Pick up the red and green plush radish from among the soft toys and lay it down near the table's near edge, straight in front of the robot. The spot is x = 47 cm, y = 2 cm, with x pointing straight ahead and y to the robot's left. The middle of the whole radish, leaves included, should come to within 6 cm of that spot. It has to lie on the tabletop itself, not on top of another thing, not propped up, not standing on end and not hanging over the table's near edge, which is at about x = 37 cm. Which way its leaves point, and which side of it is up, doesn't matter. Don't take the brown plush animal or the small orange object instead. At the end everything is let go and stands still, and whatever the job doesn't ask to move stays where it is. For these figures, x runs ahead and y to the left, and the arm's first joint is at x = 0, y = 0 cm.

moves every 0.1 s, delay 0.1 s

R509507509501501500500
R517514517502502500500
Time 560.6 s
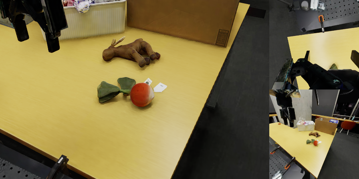C543 R457571356502598482419512557089e387478274

R526520526502503500500
R532524532503505500500
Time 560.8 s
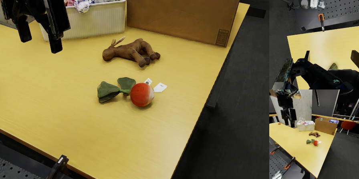C543 R460573358503599483419512558089e388478276

R535524534503505501500
R535525536503506501500
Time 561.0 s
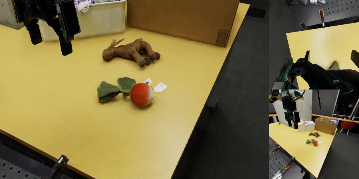C543 R463576361503599484420512558089e391478279

R536525536503506501500
R536525537503507501500
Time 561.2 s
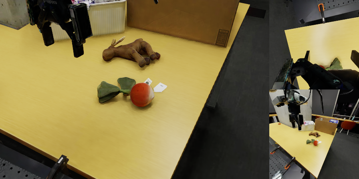C543 R467580365502599485421511560089e395478285

R527518528503506500500
R527518528503505500500
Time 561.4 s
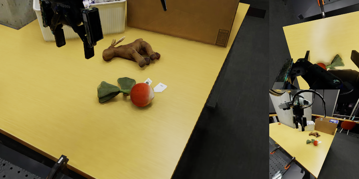C543 R472584370502599486422510562089e399479290

R528519529503505500500
R532522533504506500500
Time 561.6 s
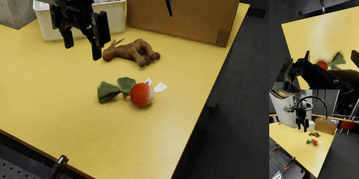C543 R475587373502599487423510563089e402480294

R526517526503506501500
R527520527503506501500
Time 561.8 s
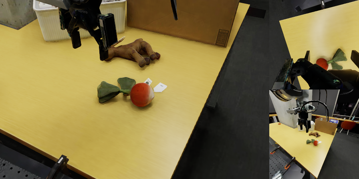C543 R478590376501599488424509564089e405481298

R529522529503506500500
R532525532504506500500
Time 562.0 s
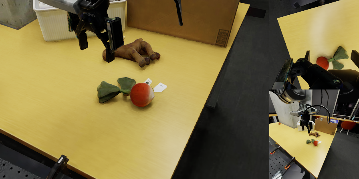C543 R481593379501599489425508565089e408483302

R525520525503505500500
R526523526503505500500
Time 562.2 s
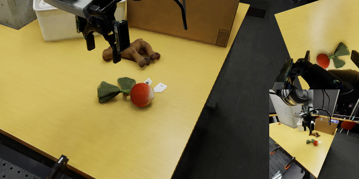C543 R485596383501599490426507567089e410485305

R527525528504505500500
R530528531504506500500
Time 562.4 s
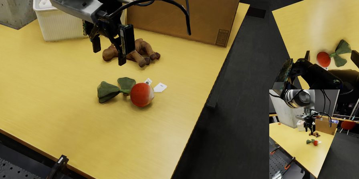C543 R488601387501600491427507568089e414488310

R525521524503505500500
R526525524503505500500
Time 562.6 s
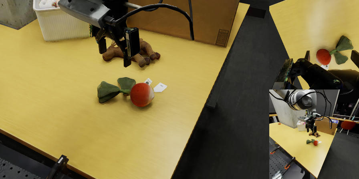C543 R491604389501600492428506569089e416490312

R526527526504506500500
R529531529504506500500
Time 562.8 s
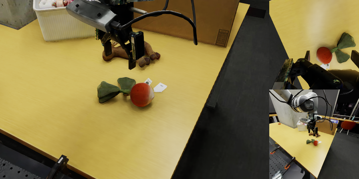C543 R493607392501600493429505570089e419493315

R523524523503505500500
R523528523503505500500
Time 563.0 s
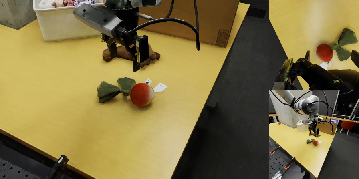C543 R496611395500600494430504571089e421496318

R523531524504506500500
R524535526505506501500
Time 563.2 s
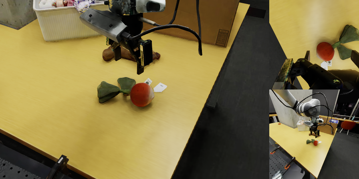C543 R500616398501600495431504573089e424500322

R520528521504505501500
R517528518503505501500
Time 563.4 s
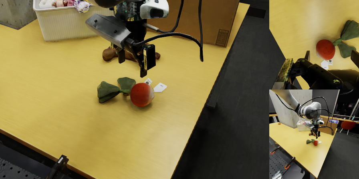C543 R501620399500600496433503574089e426502324

R514526517503504500500
R512524516503504500500
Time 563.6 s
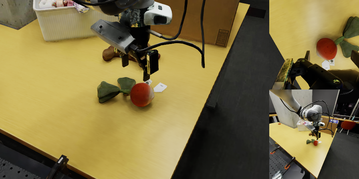C543 R504625401500600497433503575089e428506326

R510522515503503500500
R509518513503503500500
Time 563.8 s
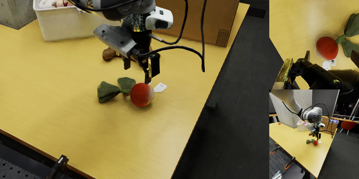C543 R505629402500600497434502575089e430509328

R508515511503503501500
R506512510503503501500
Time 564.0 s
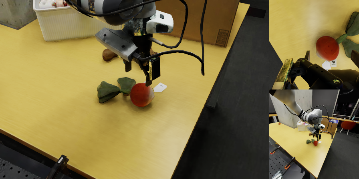C543 R505632403500600497434502575089e431510329

R506511509503503501500
R505510508503503500500
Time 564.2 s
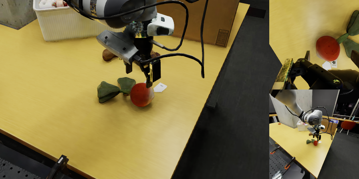C543 R506633403500600497434502575089e431511330

R504510508503502500500
R504510508502502500500
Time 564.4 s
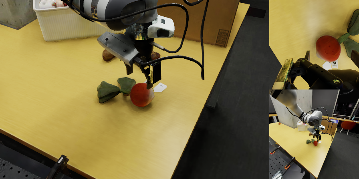C543 R506635403500600498435502576089e432512330

R503507507502502501500
R504504507502502501500
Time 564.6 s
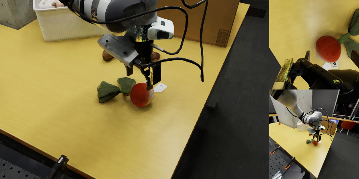C543 R506636404500600498434502575089e432513330

R504502507503502501500
R503501506503502501500
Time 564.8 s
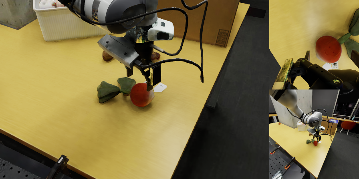C543 R506636404500600498434502575089e432513331

R503501506502502500500
R503501506502502500500
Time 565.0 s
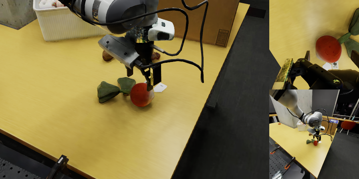C543 R506636404500600498435502576089e432513331

R502501505
R501501504
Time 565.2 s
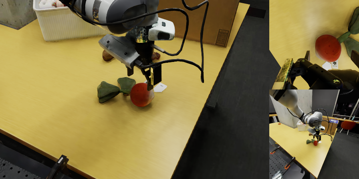C543 R507636405500600499435501576089e433514330

R501501502
hold
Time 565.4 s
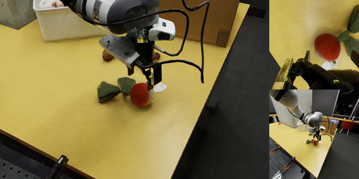C543 R507637405500600499436500577089e433514330

hold
hold
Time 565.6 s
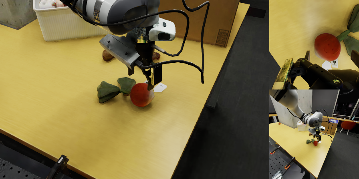C543 R507637405500600500436500577089e433514331

hold
R504506505
R509513510
R509524511
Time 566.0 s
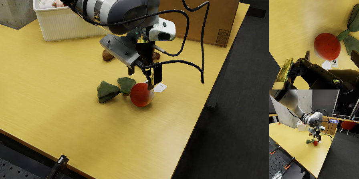C543 R508637406500600500436500577089e434516331

R508534509
R506537506
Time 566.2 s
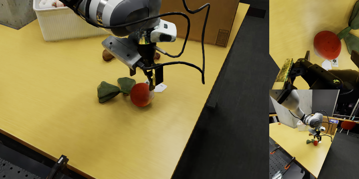C543 R508640407500600500436500577089e435518332

R505536504
R504529503
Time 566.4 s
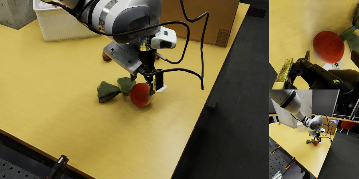C543 R509646408500600499436500577089e436522334

R503523503
R503515503
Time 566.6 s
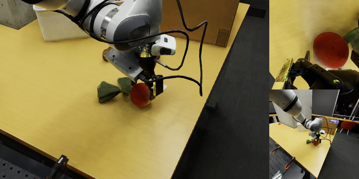C543 R509651408500600499436500577089e437525335

R502510503
R501505502501500500460
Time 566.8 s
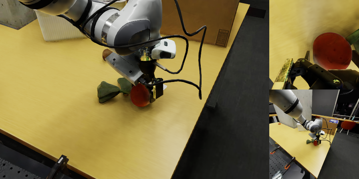C543 R510654408500600499436500577089e438527336

R501501501500500500460
R500499499500500500460
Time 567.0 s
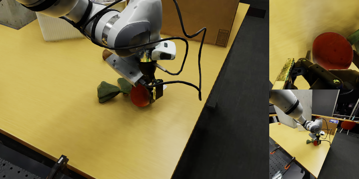C543 R510654409500600500436500577081e438527336

R499498499500500500460
R498498497500500500460
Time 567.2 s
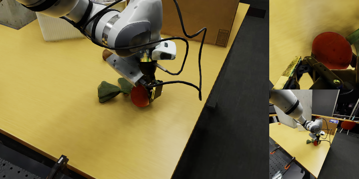C543 R510654409500600500436500577069e438527336

R497497497500500500460
R497488497500499500460
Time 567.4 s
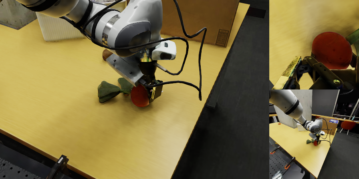C543 R510654409500600500436500577069e438527336

R496480496
R493464495
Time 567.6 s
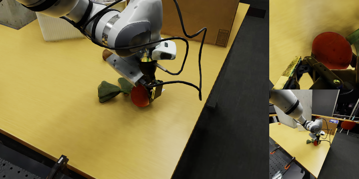C543 R510654409500600500436500577069e438527336

R489450492
R479446486
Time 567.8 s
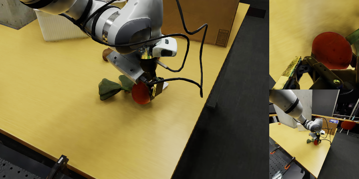C543 R511650410501600501436500577069e438526335

R469449480498499502490
R470464479497499502490
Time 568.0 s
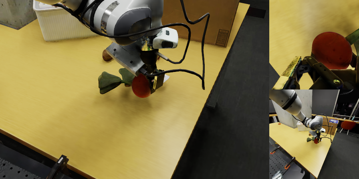C543 R510642411502600503436499577069e436520333

R474478479496500502490
R480489482496500502490
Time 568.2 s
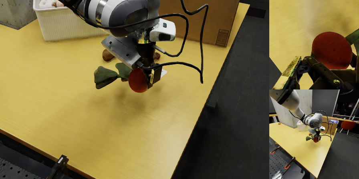C543 R508638410501600503436498577069e434517332

R485495484496500502490
R488496485497499501490
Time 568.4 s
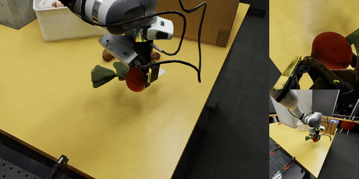C543 R506637409501600503436498577069e433515331

R490495487497499501490
R492493489
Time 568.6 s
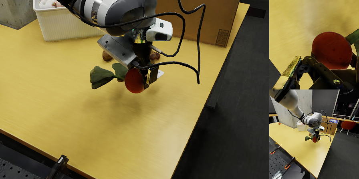C543 R505638408500600502437499577069e433514331

R495493492
R498495495
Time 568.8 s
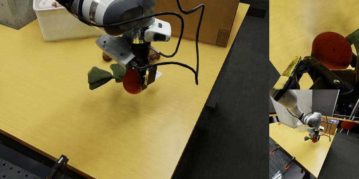C543 R504637407499600501436499577069e432513330

R500498496
R502501498
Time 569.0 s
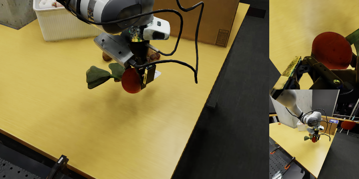C543 R503636406499600500436499577069e432512330

R502502500
R503502501
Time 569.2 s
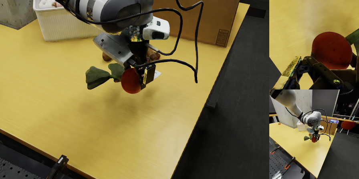C543 R503636405499600500436500577069e431511330

R502502502
R502502502
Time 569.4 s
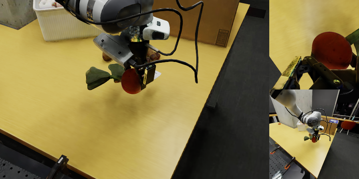C543 R503636405499600500436500577069e431511330

R502502503
R502502502
R502502502
R502502502
R491501498
R480500493
R467499487
R458496481
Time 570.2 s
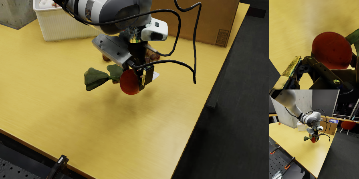C543 R500637404499600499435500576069e430510330

R461492481
R459489478
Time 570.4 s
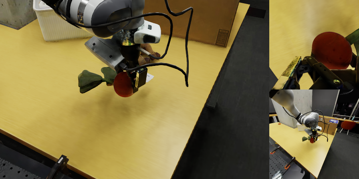C543 R494638403499600499435500576069e428508329

R457488476
R453489474
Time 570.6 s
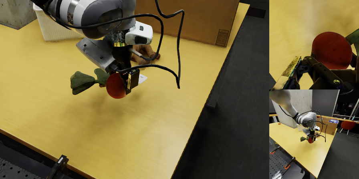C543 R489637400499600499435500576069e425504327

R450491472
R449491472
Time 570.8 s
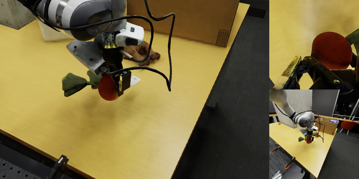C543 R482637397499600498435500576068e422501325

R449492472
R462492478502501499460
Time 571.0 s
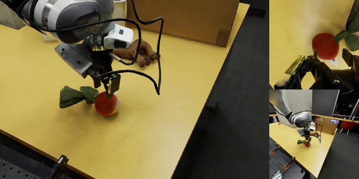C543 R475637394499600498435501576049e419498323

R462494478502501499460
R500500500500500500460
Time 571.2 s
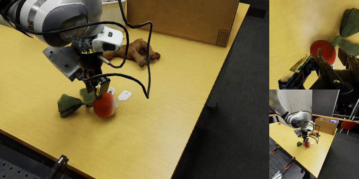C543 R471637392499600498435501576037e417496321

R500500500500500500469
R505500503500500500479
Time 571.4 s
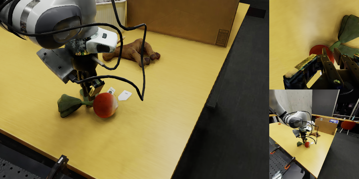C543 R469636391499600498435501576012e416495321

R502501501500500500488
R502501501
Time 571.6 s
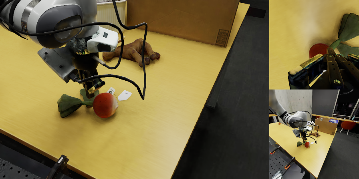C543 R470636391499600498435501576002e416495321

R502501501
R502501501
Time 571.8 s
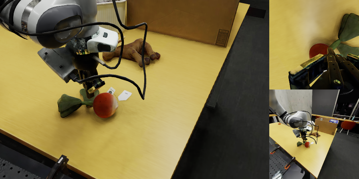C543 R470636391499600498434501576000e416495321

R511500504500498500540
R518500507501496500540
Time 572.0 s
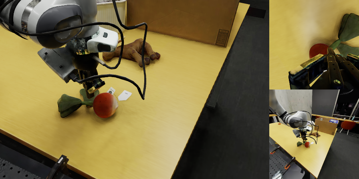C543 R470636391499600498434501575003e417495321

R522500510501495500540
R521500510501494501540
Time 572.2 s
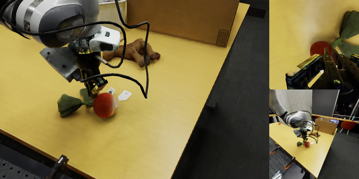C543 R472636392500600499434501575017e417495321

R517501509500494501540
R513501508500494501540
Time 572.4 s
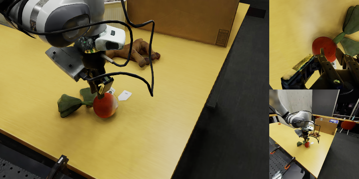C543 R475636393501600499432501574036e418496322

R510501508500495501540
R509500507500495502539
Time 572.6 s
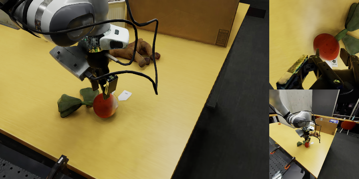C543 R478636394501600499431501572059e420497322

R509500507500496502529
R510500506501496502520
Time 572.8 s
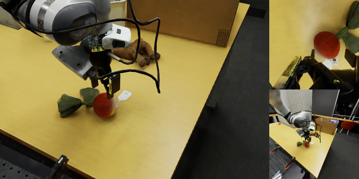C543 R479636395501600499430501571078e420498323

R507500505501496501511
R504501504500497501500
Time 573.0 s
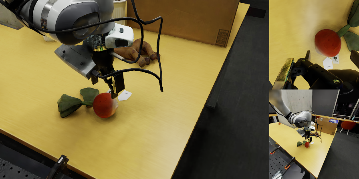C543 R480636395501600499429501571088e421498323

R501500504
R499500503
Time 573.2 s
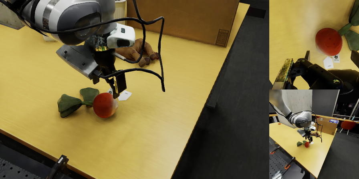C543 R481636396501600500429501570089e421499323

R499500503
R499500502
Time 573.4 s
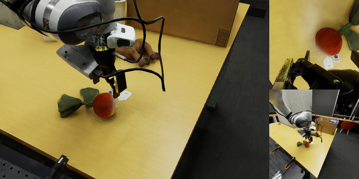C543 R481636396501600500429501570089e421499323

hold
hold
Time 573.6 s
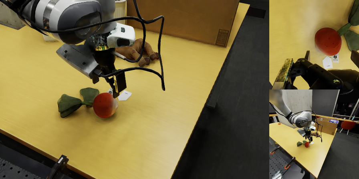C543 R481636396500600499428501569089e421499323

hold
hold
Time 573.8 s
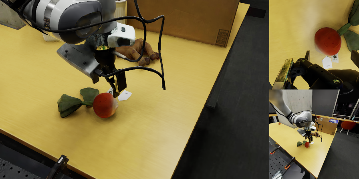C543 R481636396500600499427501569089e422499323

hold
hold
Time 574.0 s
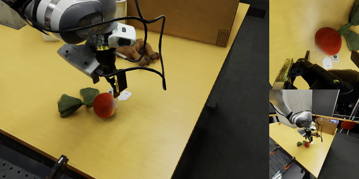C543 R481636396500600499427501569089e422499323

hold
R498509501
R498518501
R498529502
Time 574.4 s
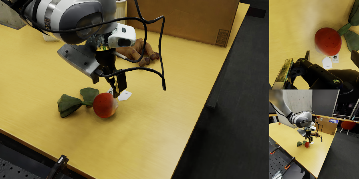C543 R481637396500600499427501569089e422500324

R500536503
R502537504
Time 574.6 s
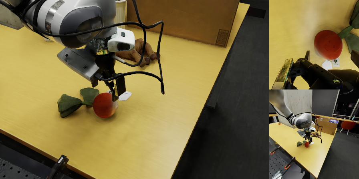C543 R480641395499600498427501568089e423501325

R503535505
R504528506
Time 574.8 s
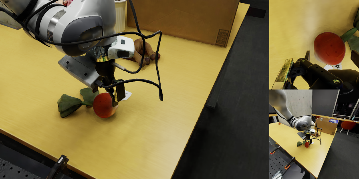C543 R479648395499600497427501568089e425505328

R504523506503501499500
R504516506503501499500
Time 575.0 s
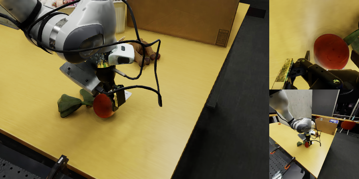C543 R480652395499600497427501568089e426507329

R504511505503501499500
R503506505503501499460
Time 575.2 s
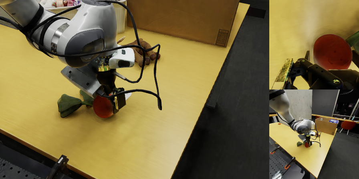C543 R480653395499600497427501568089e427508330

R503502504503501499460
R502500504503500499460
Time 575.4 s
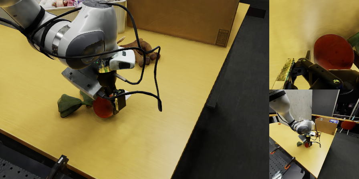C543 R480654396499600498427501568081e427509330

R502499503503500499460
R501498502502501499460
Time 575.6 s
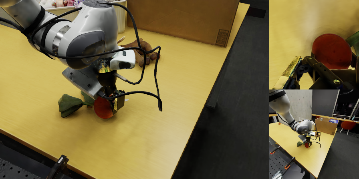C543 R480654396499600498427500568069e427509330

R500498501502501499460
R499491501502501499460
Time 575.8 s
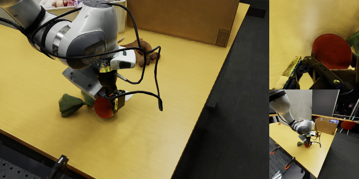C543 R480654396499600498427500568069e427509330

R499483501
R495469499
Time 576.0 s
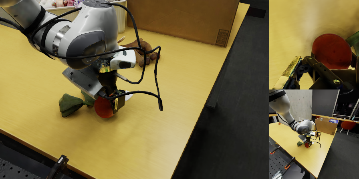C543 R481654396499600499427500568069e427508330

R491456496
R482453490
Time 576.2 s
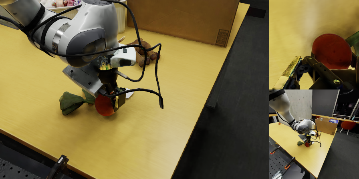C543 R481651397500600500427500568069e427507329

R472455483
R473467483
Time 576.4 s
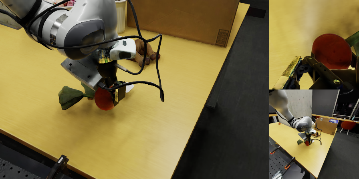C543 R480644398500600501426500568069e424503326

R478479484
R484489487
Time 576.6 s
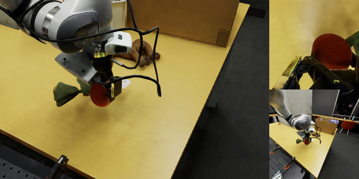C543 R477640396500600501426500567069e422500324

R489494489
R491495491
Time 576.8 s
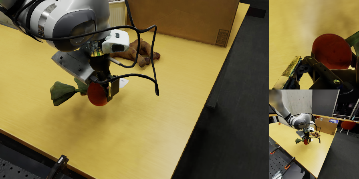C543 R477640396500600501426500567069e422499324

R492495492
R493494494
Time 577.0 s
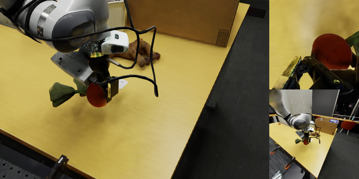C543 R476640395500600500426500567069e421499323

R495494496
R498495497
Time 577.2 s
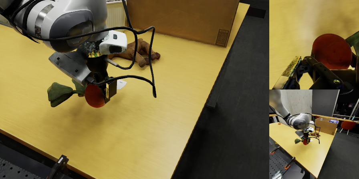C543 R475639394500600500427500568069e420498322

R500498498
hold
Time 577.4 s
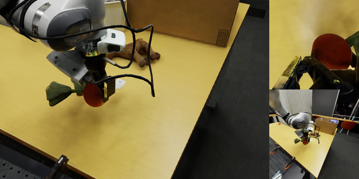C543 R474638394500600500427500569069e420497322

R501502500
R501502501
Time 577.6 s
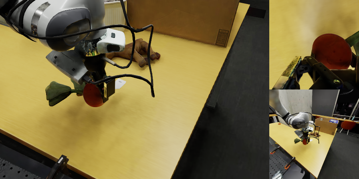C543 R474638393500600500427500569069e420497322

R501502502
R501502502
R501502502
R501502502
R501502502
R501502502
R490500496500501500490
R479498491
R467497485500503500490
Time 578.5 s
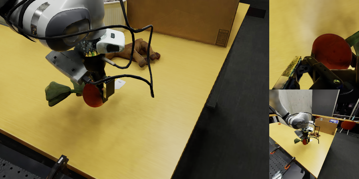C543 R473639393500600500428500569069e419497322

R458494480501504500490
R461491480501504499490
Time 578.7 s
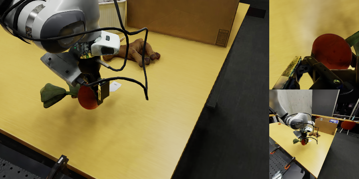C543 R469640391499600499428500570069e418496322

R460494478502504499490
R460499477502505499490
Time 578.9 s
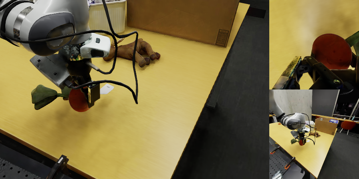C543 R463640389498600498430500571069e415494320

R462503477502505499490
R469516481502505499490
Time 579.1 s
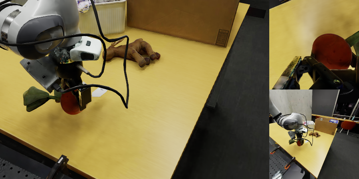C543 R457640386498600498431500573069e413492319

R477527486502504498490
R486522491502503499490
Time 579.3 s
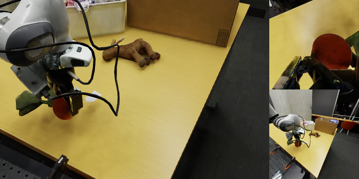C543 R452643384498600499433500574069e412492318

R493525496
R498526500
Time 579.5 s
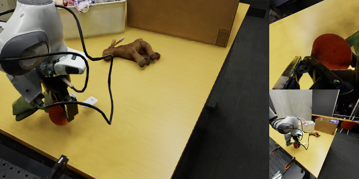C543 R450647381498600499434500575069e412493320

R500523503
R500520504
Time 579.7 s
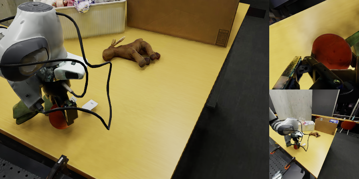C543 R450651381499600499434500575069e413494322

R501513505501501499520
R501506506502501499520
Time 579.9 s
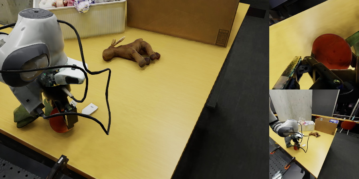C543 R449653380499600498435500576069e414496323

R502501507502500499520
R501499507502500499514
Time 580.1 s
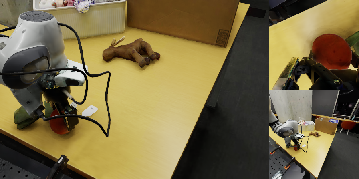C543 R449654380499600499435500576084e414496324

R501491506
R501484505
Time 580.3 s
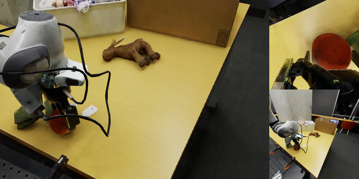C543 R450654380499600499435500576089e414496324

R500470505
R500458503
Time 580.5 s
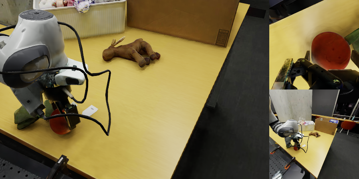C543 R450652382499600500435500576089e414495323

R498446500
R498438498
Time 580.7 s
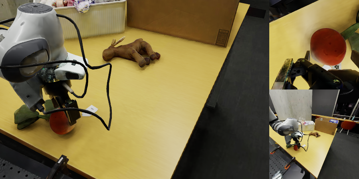C543 R450648383499600500435499576089e413493321

R497440495
R496445493
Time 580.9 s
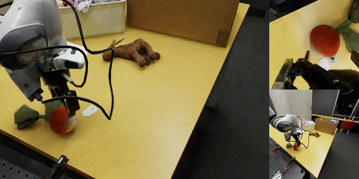C543 R451640384499600500435499576089e410490316

R496463491
R496479490
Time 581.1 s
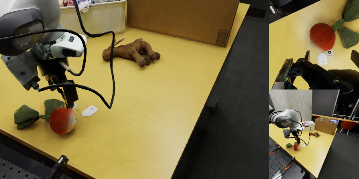C543 R451630384499600501435498576089e407486310

R497491490
R498497491
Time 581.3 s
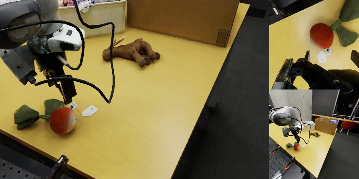C543 R450629384499600501435498576089e406485308

R499498493
R499497494
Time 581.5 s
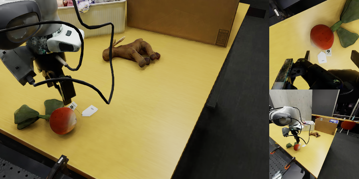C543 R450629383499600501435498576089e406485308

R500496496
R500496497
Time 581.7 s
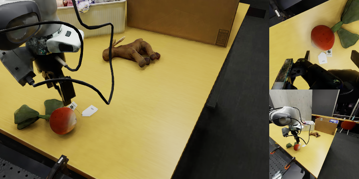C543 R450629382499600500435499576089e406485308

R500497498
R500498499
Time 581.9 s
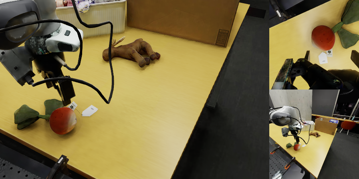C543 R450628382499600500435499576089e405485307

hold
hold
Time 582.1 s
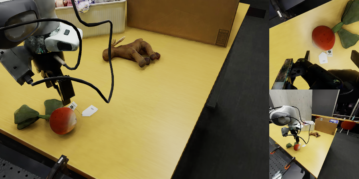C543 R450628382500600500435500576089e405484307

hold
hold
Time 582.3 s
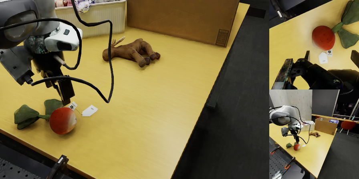C543 R450628382500600500435500576089e405484307

hold
hold
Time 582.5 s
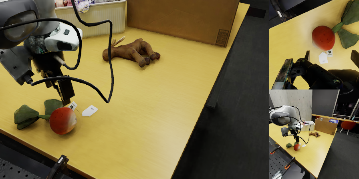C543 R450628382500600500435500576089e405484307

hold
hold
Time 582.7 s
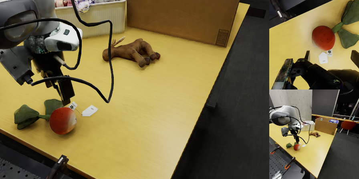C543 R450628382500600500435500576089e405484307

hold
hold
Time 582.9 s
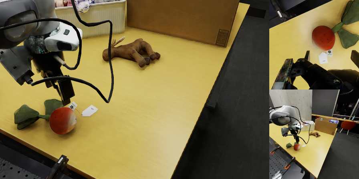C543 R450628382500600500435500576089e405484307

hold
hold
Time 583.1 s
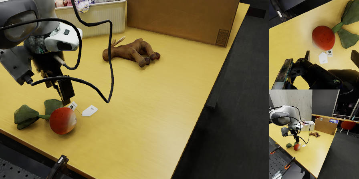C543 R450628382500600500435500576089e405484307

hold
hold
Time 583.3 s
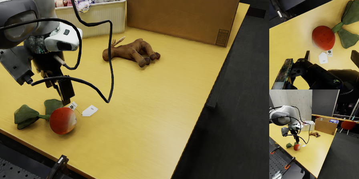C543 R450628382500600500435500576089e405484307

done
